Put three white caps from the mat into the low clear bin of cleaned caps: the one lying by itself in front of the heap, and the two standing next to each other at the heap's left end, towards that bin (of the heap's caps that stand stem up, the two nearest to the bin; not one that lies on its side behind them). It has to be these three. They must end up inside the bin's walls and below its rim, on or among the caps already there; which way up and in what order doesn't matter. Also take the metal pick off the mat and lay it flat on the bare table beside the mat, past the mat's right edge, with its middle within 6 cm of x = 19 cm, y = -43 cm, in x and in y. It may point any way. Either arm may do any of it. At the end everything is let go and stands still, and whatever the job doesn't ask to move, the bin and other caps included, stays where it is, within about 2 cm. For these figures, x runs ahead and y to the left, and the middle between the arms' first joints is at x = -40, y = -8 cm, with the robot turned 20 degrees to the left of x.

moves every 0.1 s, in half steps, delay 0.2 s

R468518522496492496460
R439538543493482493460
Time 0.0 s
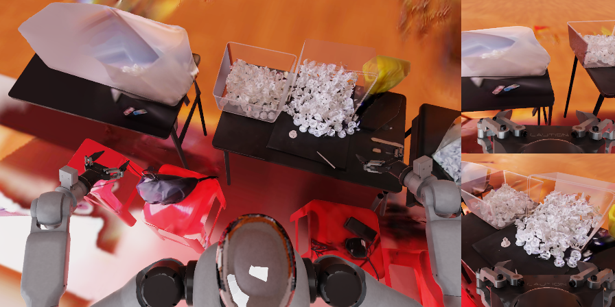C567 R617750365469560574593503537102e640712220 L397750358530557576592502462101e382714209

R410556559489472489460
R409566563484470488460e538444633
R403570566484466486469e528442654
R405574566484466486481
R409576565482464484493
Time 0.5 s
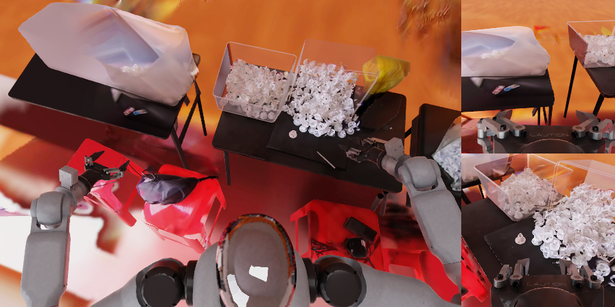C567 R598761377460568561584499555043e646705242 L397750358530557576592502462101e382714209

R411580565482462482500
R423574563482466484500
R432570556484468486500
R453554544488476487500
R466542532491484491500e454480588
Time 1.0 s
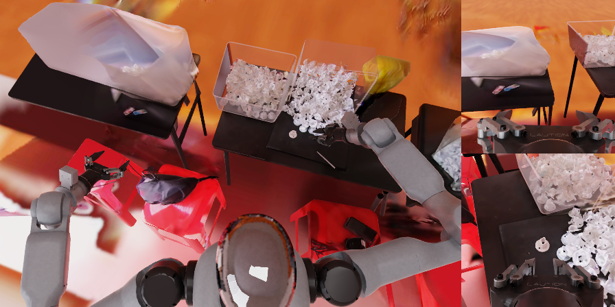C567 R574779392454581536561499579030e643696282 L397750358530557576592502462101e382714209

R488522520495492495500e473484547
R499506510
R505496505
hold
hold
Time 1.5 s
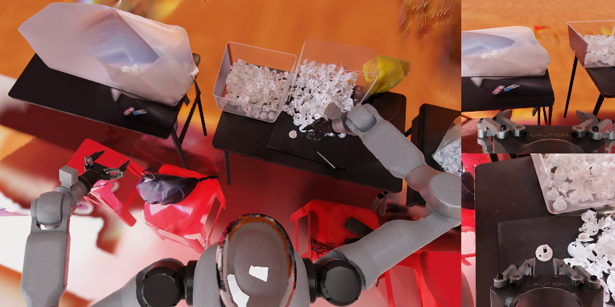C567 R567787397456586526552501585030e635693299 L397750358530557576592502462101e382714209

R500498502
hold
R485516512
R470534520
R468540516
R479536509
R487526508
R488522503
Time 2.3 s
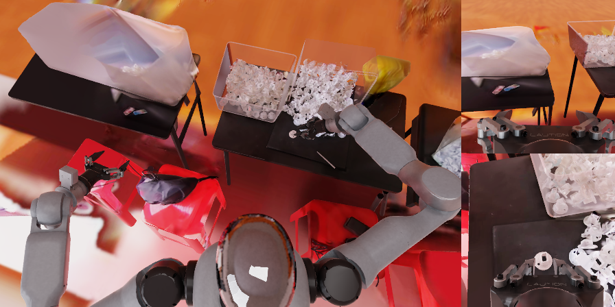C567 R563792401456586527552500585030e632694303 L397750358530557576592502462101e382714209

R494512503
R498506500
hold
R498504500
R498504500
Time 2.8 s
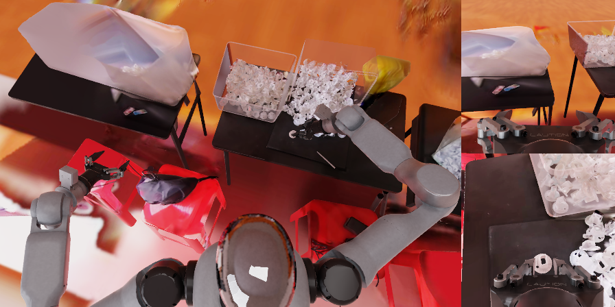C567 R561795402456586527552500585030e631696305 L397750358530557576592502462101e382714209

R498504498
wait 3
R498500500500500500470
R498500500500500500470
R500500500500500500480
R500500500500500500490
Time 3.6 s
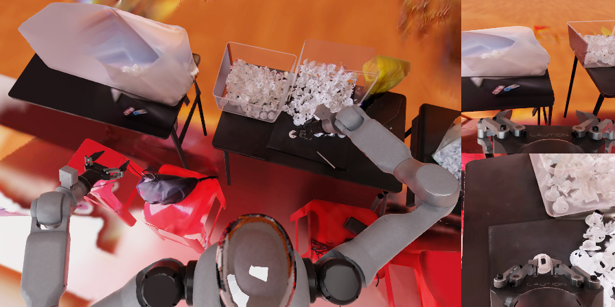C567 R561795402456586527552500585015e631696305 L397750358530557576592502462101e382714209

R500500500500500500490
R500500500500500500490
R500476500
R500450500
R500412516502502504490
R501392528504506504490
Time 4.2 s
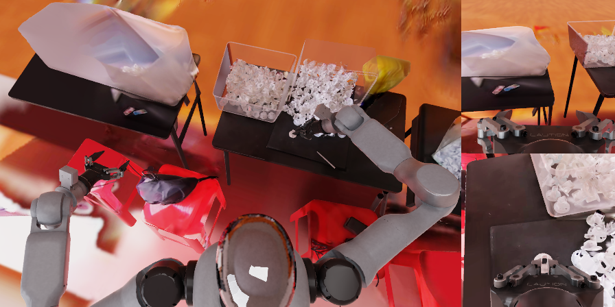C567 R561793401456586526552501585011e631695305 L397750358530557576592502462101e382714209

R500376548507510505490
R495372559507512507490
R477388579507514507490e469454530
R457406594509514509490e453454548
R437448602509512505490
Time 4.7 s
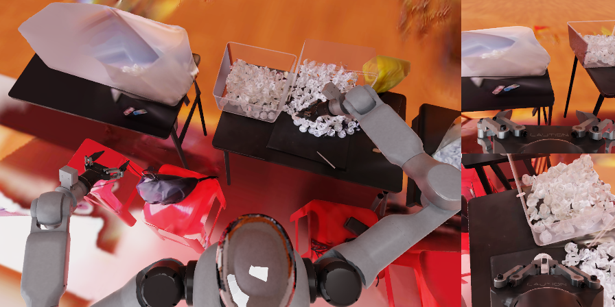C567 R559766411454583532558501581011e630688305 L397750358530557576592502462101e382714209

R430478605507514505490
R415498601505512505490
R417502602505512507490
R418500604505514507490e401506570
R420500604507514505490e391506567
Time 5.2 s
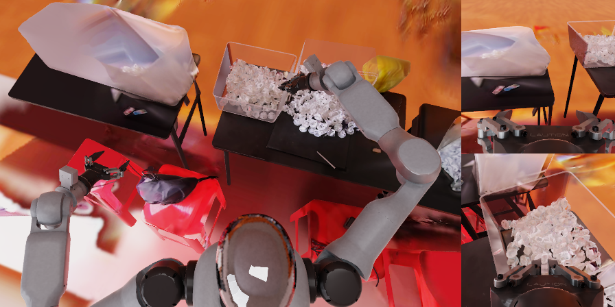C567 R540756436452577542567501575011e613685321 L397750358530557576592502462101e382714209

R427522601506514503490
R433544598507516507490
R458572569505514507490
R479580545505512505490
R499568528502510504490
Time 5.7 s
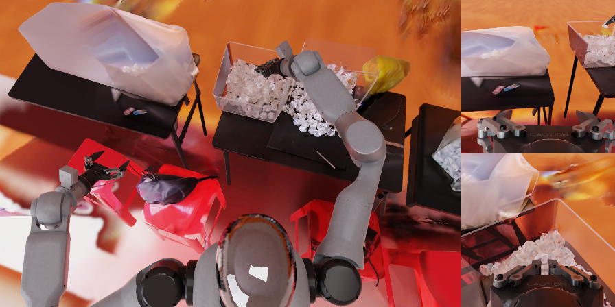C567 R519762459452572551574502567011e589692336 L397750358530557576592502462101e382714209

R496554517502506502490
R495534513
R497524508500502502490
R500512504
R504504504
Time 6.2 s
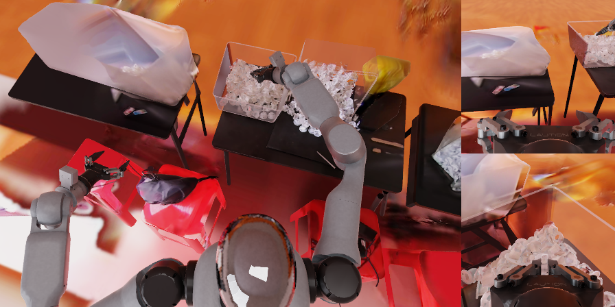C567 R516776465454569555578502563011e581703339 L397750358530557576592502462101e382714209

R502498504
hold
hold
hold
hold
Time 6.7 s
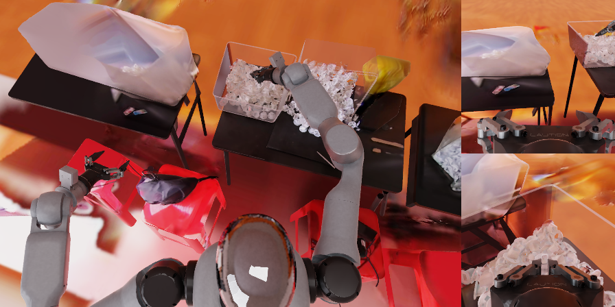C567 R516777465454569555578503562010e580703339 L397750358530557576592502462101e382714209

R500498500500500500516
R500498500500500500516
R509464491500498498514
R520432484498496496505
R549404472495494493500
R567404456495492491500
R590440439495492491500
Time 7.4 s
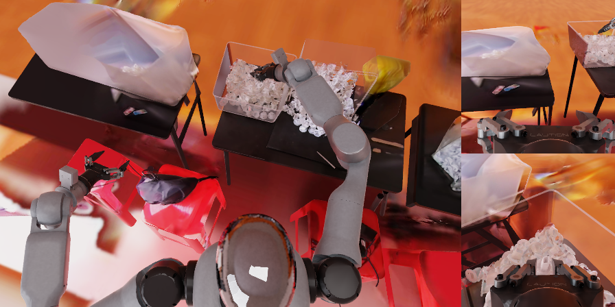C567 R519769462453571553577503564025e585698337 L397750358530557576592502462101e382714209

R598474428493492491500
R605502417491492491500e582448448
R603500419493492493500e576448445
R606504421493492491500
R606510421493492491500
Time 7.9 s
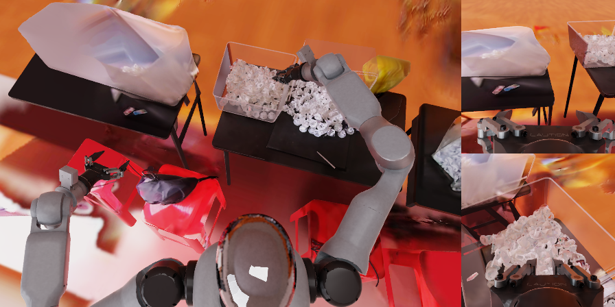C567 R542759446456577545572501569025e604684328 L397750358530557576592502462101e382714209

R577548435491490491500
R554584447491490489500
R515606470491490491500
R495604489491494493500e468528532
R484582502493496495500e462522535
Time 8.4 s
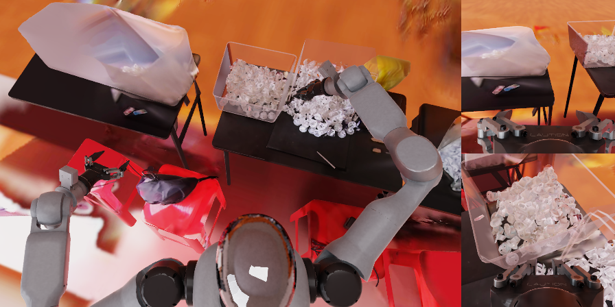C567 R561770431459583537567500575025e615681319 L397750358530557576592502462101e382714209

R488562503497496494500
R502532504
R504514500
R504500502
hold
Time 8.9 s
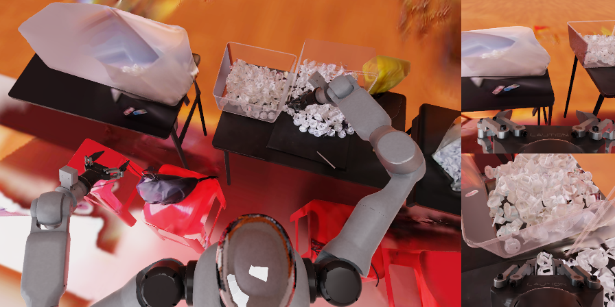C567 R558786430460586532564501577025e609687325 L397750358530557576592502462101e382714209

hold
R495520509
R486538516
R482544514
R485534512
R491520511
R491518507
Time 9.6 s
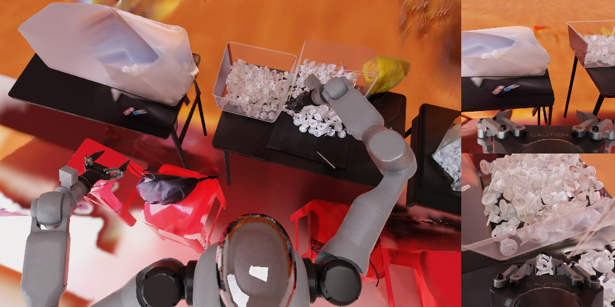C567 R556792433461586532564500577025e606690328 L397750358530557576592502462101e382714209

R495510505
R498504502
hold
hold
hold
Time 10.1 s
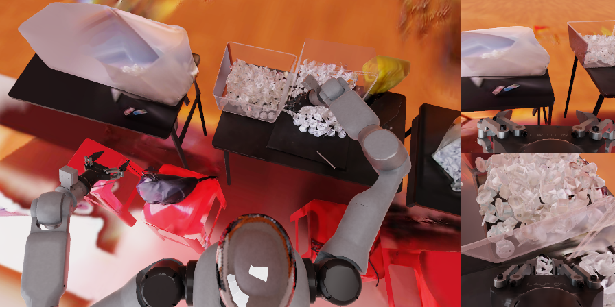C567 R555795434461586532564500577025e604692329 L397750358530557576592502462101e382714209

hold
R498500500498500500474
R498500500498500500474
R500500500500500500484
R502502498500500500484
R500500498500500500484
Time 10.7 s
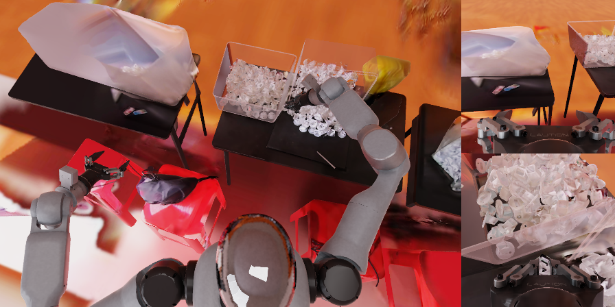C567 R554794435461586532564501577017e603692330 L397750358530557576592502462101e382714209

R502476500
R502454500
R512418499
R524400495502502502490
R543386493504504504490
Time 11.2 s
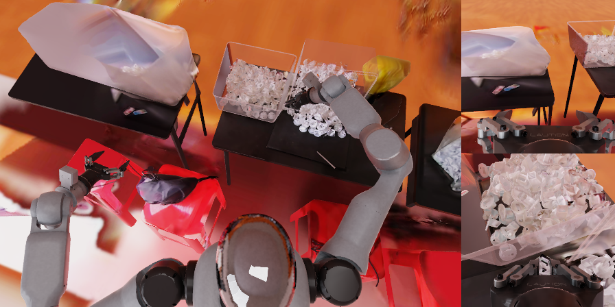C567 R555789434461586531564501577017e605689328 L397750358530557576592502462101e382714209

R553384488507504505490
R523390509509506507490
R486396532509508509490
R430436555507506507490
R406470573507506505490e427500551
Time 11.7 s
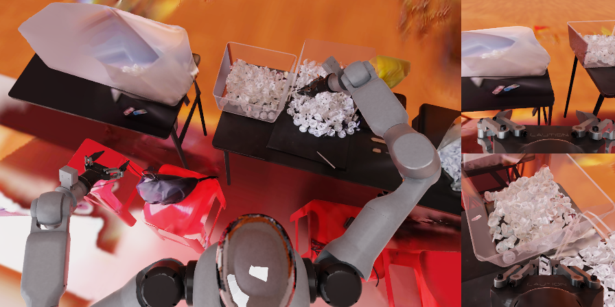C567 R562763434458583537568501574017e612678321 L397750358530557576592502462101e382714209

R388498574505504505490
R400506574504504504490
R410524575507506505490
R412542573507508507490
R441566549505506505490
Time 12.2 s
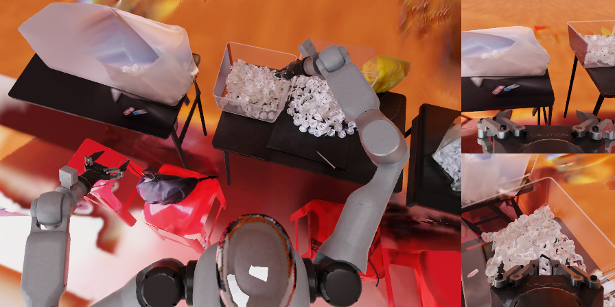C567 R538757451455578543571501571017e596681331 L397750358530557576592502462101e382714209

R466570534504504504490
R488560521502504502490
R489546513502504502490
R493530511
R493524507
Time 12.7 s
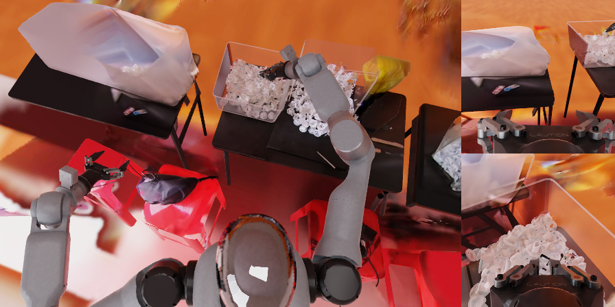C567 R527772461454575548573501568017e582694338 L397750358530557576592502462101e382714209

R495512505
R496502502
hold
hold
hold
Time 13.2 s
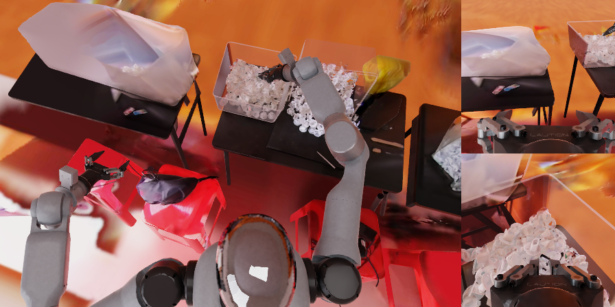C567 R526776462455575548574501567017e580698339 L397750358530557576592502462101e382714209

R498498500500500502514
R500498500500500502508
R511466491498496496506
R524434479495492493500
R554408463494488487500
R576414447490486483500
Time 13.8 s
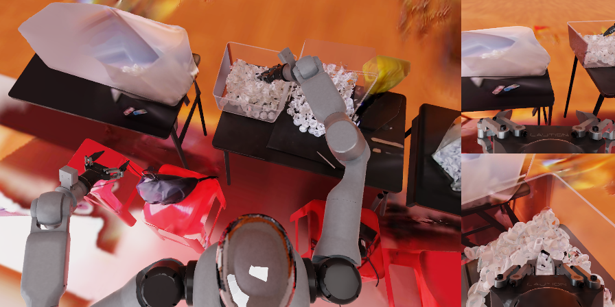C567 R526773460454576546572502569024e582695338 L397750358530557576592502462101e382714209

R594450429490484483500
R601480420490484485500
R608504411488486485500
R602506411488486485500
R585534420488482483500
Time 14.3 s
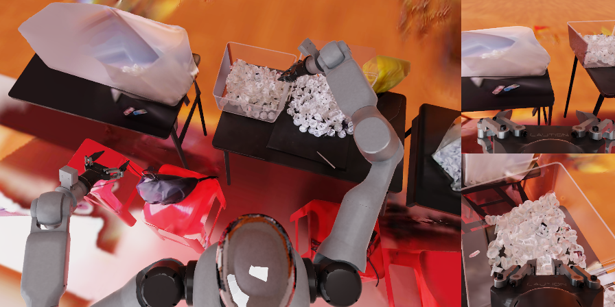C567 R547760444460585534563499578024e594679332 L397750358530557576592502462101e382714209

R574568429488480481500
R537596455486484484500
R512604479488488487500
R493590495493490489500
R496566498495492493500
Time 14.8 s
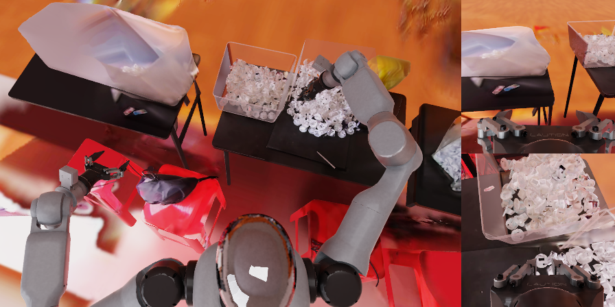C567 R564773429469593519550499586024e600677328 L397750358530557576592502462101e382714209

R500532502
R504512502
R504502502
hold
hold
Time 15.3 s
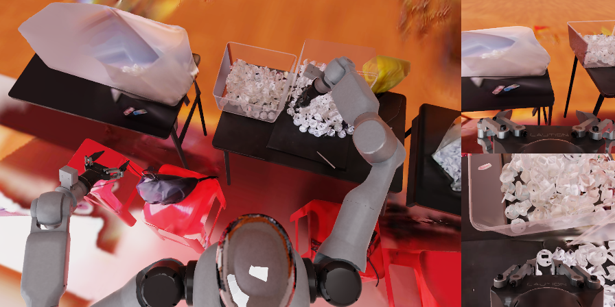C567 R563784428472595515546500589024e595683332 L397750358530557576592502462101e382714209

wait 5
R494520503
R487542506
R484546504
R487534506
R491520507
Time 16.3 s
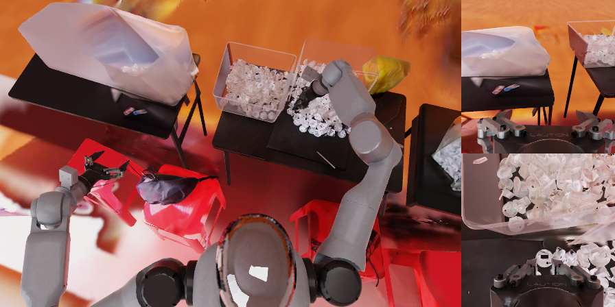C567 R562790428472595515546500589024e594686334 L397750358530557576592502462101e382714209

R493516505
R495508505
R496502504
R496498502
R496498500
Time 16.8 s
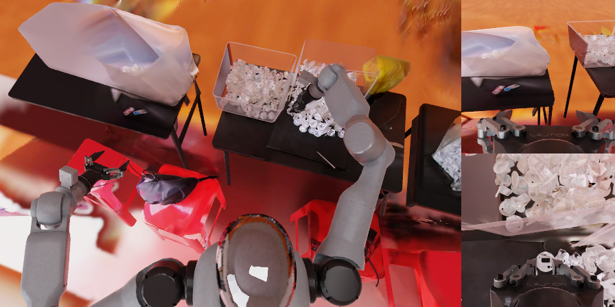C567 R560795429473595515546500589024e592690335 L397750358530557576592502462101e382714209

R498496502
R498498502
R500498502
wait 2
R500500500500502500476
R500500500500502500476
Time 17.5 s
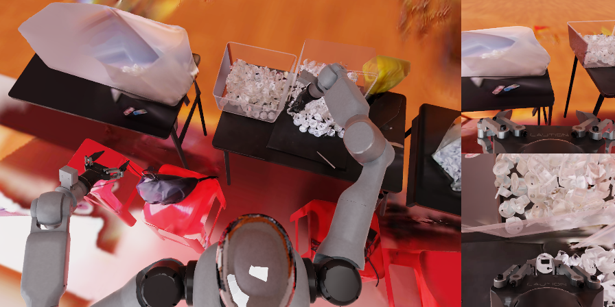C567 R560794429472595515546499589024e592690335 L397750358530557576592502462101e382714209

R500500498498500500485
R502500498498500500485
R502500502500500498485
R484500500
R470498502
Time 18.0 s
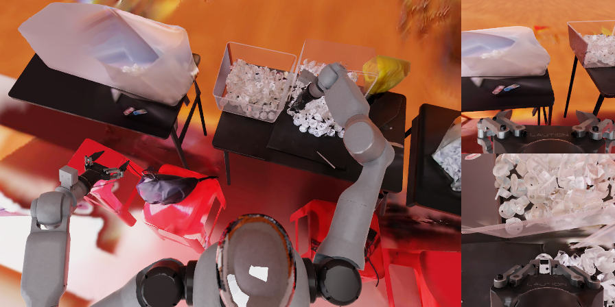C567 R560794430472595515547500588015e592690335 L397750358530557576592502462101e382714209

R474472501
R488448499
R510412501504506504490
R526396499505510505490
R542380497507518509490
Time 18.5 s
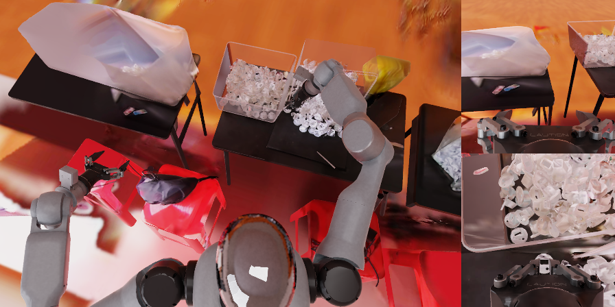C567 R556788429473595515547500588015e591686334 L397750358530557576592502462101e382714209

R544374497510522513490
R505392526514530516490
R456412555516534516490
R407454565512526515490
R396482575510522513490
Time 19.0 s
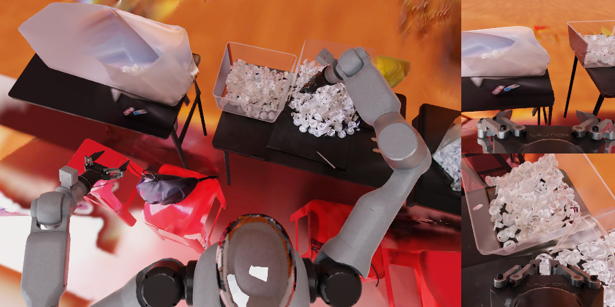C567 R563761434469590530565497576015e603672325 L397750358530557576592502462101e382714209

R392516577510522513490e429528547
R400532578510524513490e427534545
R437552560507522509490
R459566543507520509490
R479562525505514505490
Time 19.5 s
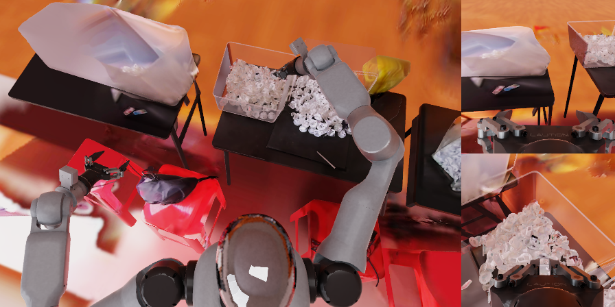C567 R538760453467582546580499559015e591677332 L397750358530557576592502462101e382714209

R481552512503508506490
R487532512502506504490
R495526509e483506506
R495512505e484496504
hold
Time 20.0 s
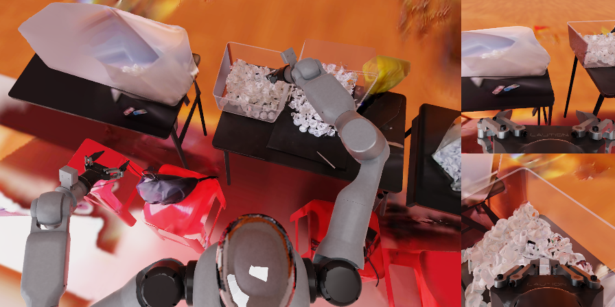C567 R533772458468579552586501551015e588686336 L397750358530557576592502462101e382714209

hold
hold
hold
hold
hold
hold
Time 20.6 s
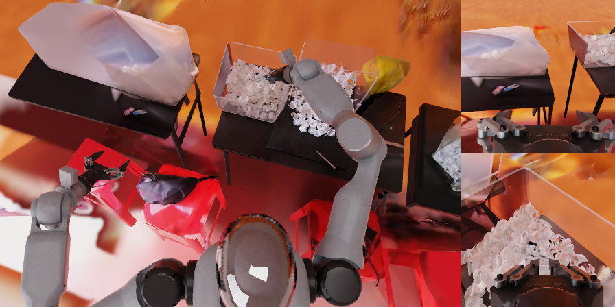C567 R533773459468579553586501551015e586685336 L397750358530557576592502462101e382714209

R500500500500500502515
R500498500500500502515
R510464483498500498513
R523430469494498497505
R543414441493496495500
R562428414491494491500e556400443
R574466391489494491500e561406434
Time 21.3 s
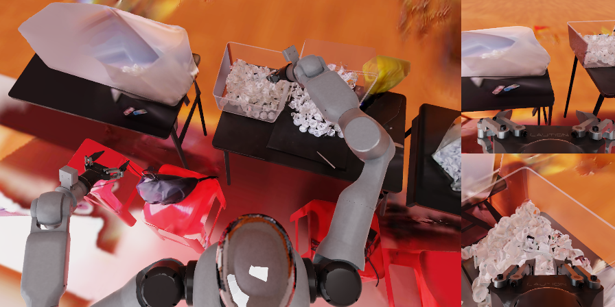C567 R537766454469581549586501551029e590679333 L397750358530557576592502462101e382714209

R575484384489494491500
R577500380489494493500
R574502378489494493500
R571506381489494493500e544446426
R569514383487494493500e532446430
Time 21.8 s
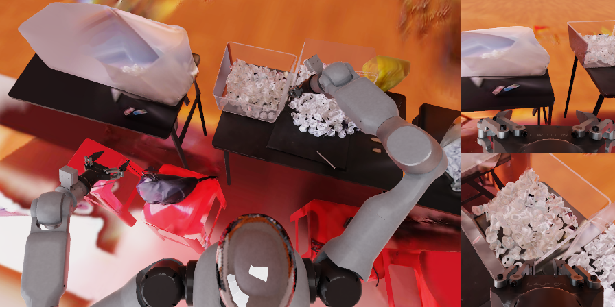C567 R557760427475588540584499555029e607661317 L397750358530557576592502462101e382714209

R573528385489494491500
R574538389489494493500
R567550387489494495500e528478444
R566552392489494495500e514474452
R570554389487496491500
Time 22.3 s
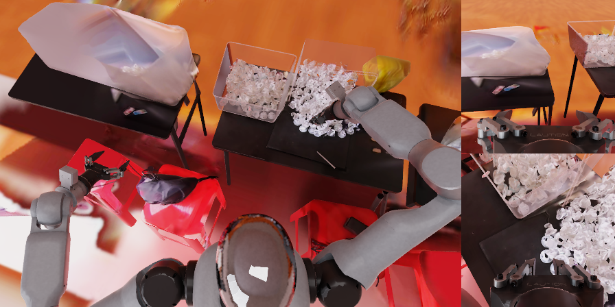C567 R577768399480593530581499559029e618654300 L397750358530557576592502462101e382714209

R568554393489496493500
R561550402491496495500
R554546409491496495500e505486471
R538532433494496497500e491478489
R530524448494496497500
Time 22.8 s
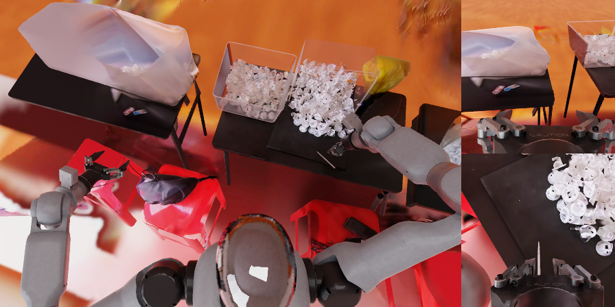C567 R595782373486597520579499562029e624651289 L397750358530557576592502462101e382714209

R513510476
R499502494
R494496503
R492496503
R492496503
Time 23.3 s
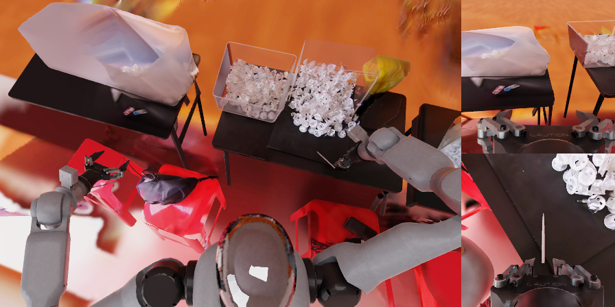C567 R601787364488598516578499563029e623649287 L397750358530557576592502462101e382714209

R494498503
R496498502
R496498500
hold
hold
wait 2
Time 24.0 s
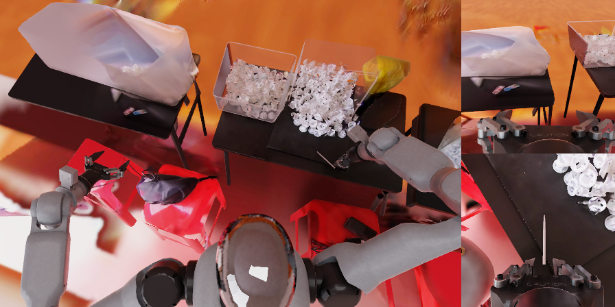C567 R601786364487598517578500563029e623649288 L397750358530557576592502462101e382714209

R484520518500500500486
R466540536500502500486
R469548532500502498490
R480542522e478516553
R491534511e481510541
R499530508
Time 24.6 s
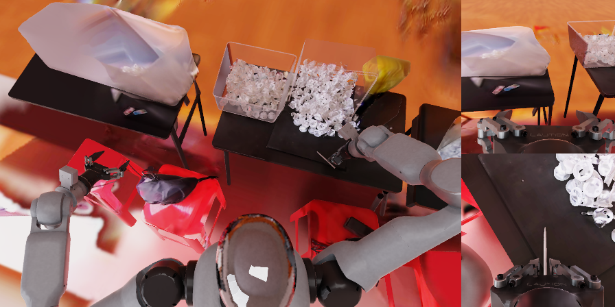C567 R595793370487598518578499562017e621653295 L397750358530557576592502462101e382714209

R500524504
R500516504
R502508502
R502506500
R504506498
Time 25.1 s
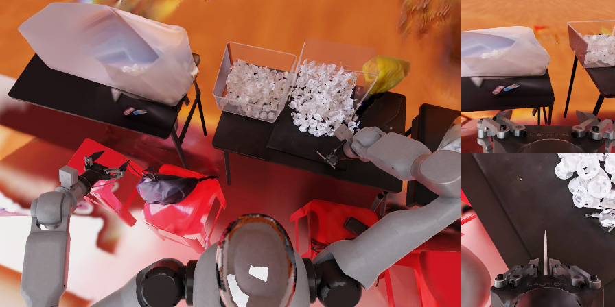C567 R594798372487598518578499563017e619655300 L397750358530557576592502462101e382714209

R504506498
R504506498
R504506498
R504506498
R504506498
R504506496
R504504496
R504504496
R504506496
R504506496
R504504496498500500483
R504504496498500500483
R504504498500500498490
R504502500
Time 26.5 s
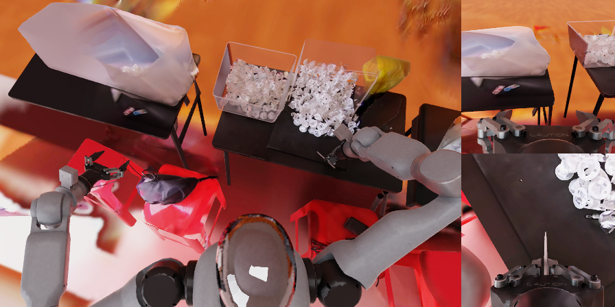C567 R593798372487598518578499563007e619655300 L397750358530557576592502462101e382714209

hold
hold
R502482498
R502462498
R516436500
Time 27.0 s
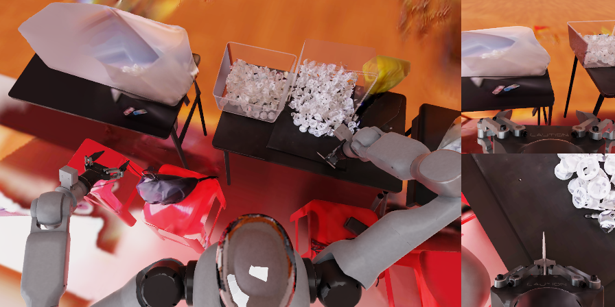C567 R594798372488598518578499563004e619655300 L397750358530557576592502462101e382714209

R532424502
R578452497
R612484493
R631502487
R630500491
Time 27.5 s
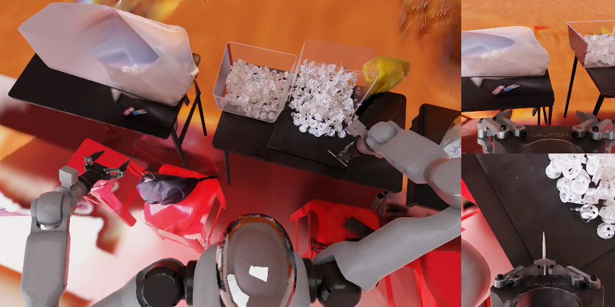C567 R605787369488598517577499564004e621650292 L397750358530557576592502462101e382714209

R624502493
R622506494
R586524498
R556542497e527546503
R522544499e523542503
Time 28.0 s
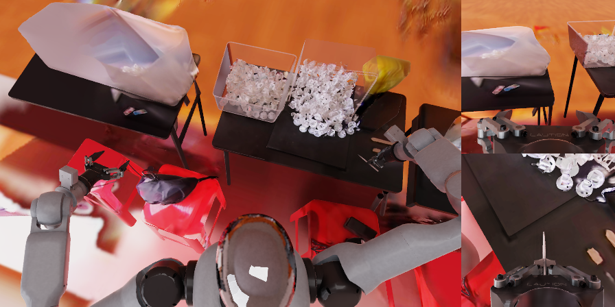C567 R635790365488598517578499563004e628656287 L397750358530557576592502462101e382714209

R507536505
R499524508
R499518506
R497508506
R497500506
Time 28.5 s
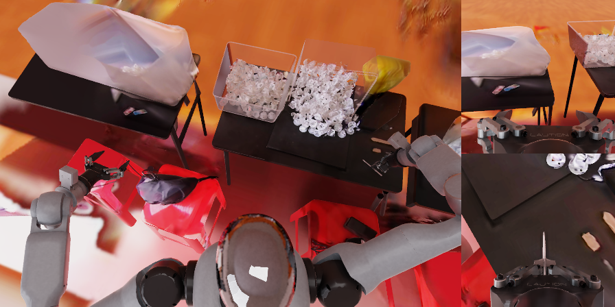C567 R640800364488598517578499563004e631663289 L397750358530557576592502462101e382714209

R496498504
R496498504
R496498504
R498498502
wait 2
R500498502500500500537
R500496502500500500537
R502476496500500500530
R505456489498500502511
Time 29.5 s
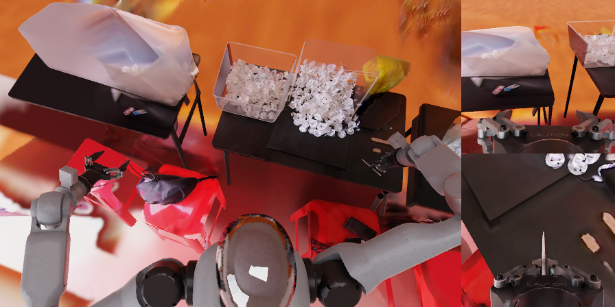C567 R640800365488598518578498563019e631663289 L397750358530557576592502462101e382714209

R511428489
R516412486
R515418488
R511432489
R505464493
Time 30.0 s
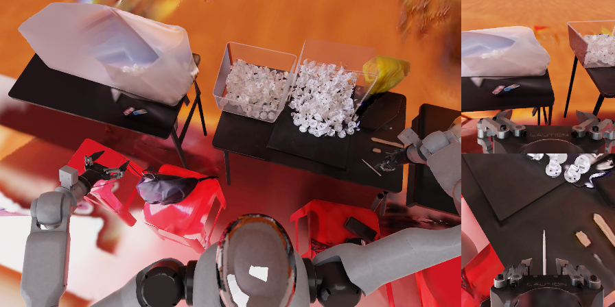C567 R642786363486598517578500562039e630657283 L397750358530557576592502462101e382714209

R504486498e503496488
Re505502491
hold
R496498502
R498498500
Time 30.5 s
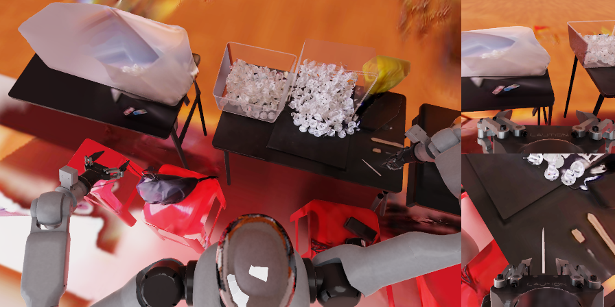C567 R644780361487598517578499562039e630654279 L397750358530557576592502462101e382714209

hold
hold
hold
hold
hold
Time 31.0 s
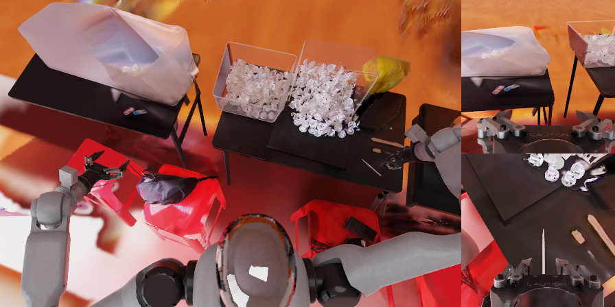C567 R643780361487598517578500563039e630653279 L397750358530557576592502462101e382714209

hold
hold
hold
hold
hold
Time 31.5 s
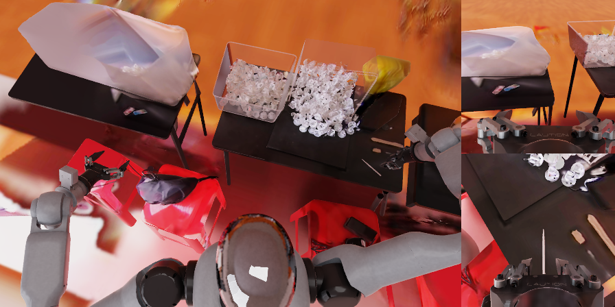C567 R643780361487598517578500563039e630653279 L397750358530557576592502462101e382714209

hold
hold
hold
hold
hold
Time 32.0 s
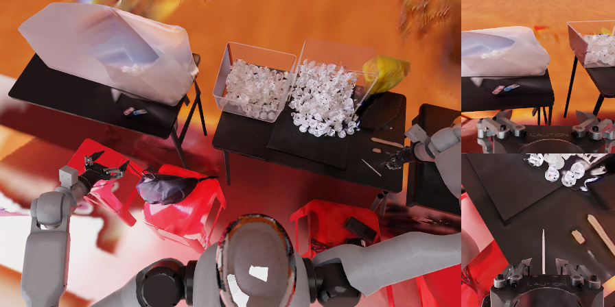C567 R643780361487598517578500563039e630653279 L397750358530557576592502462101e382714209

done
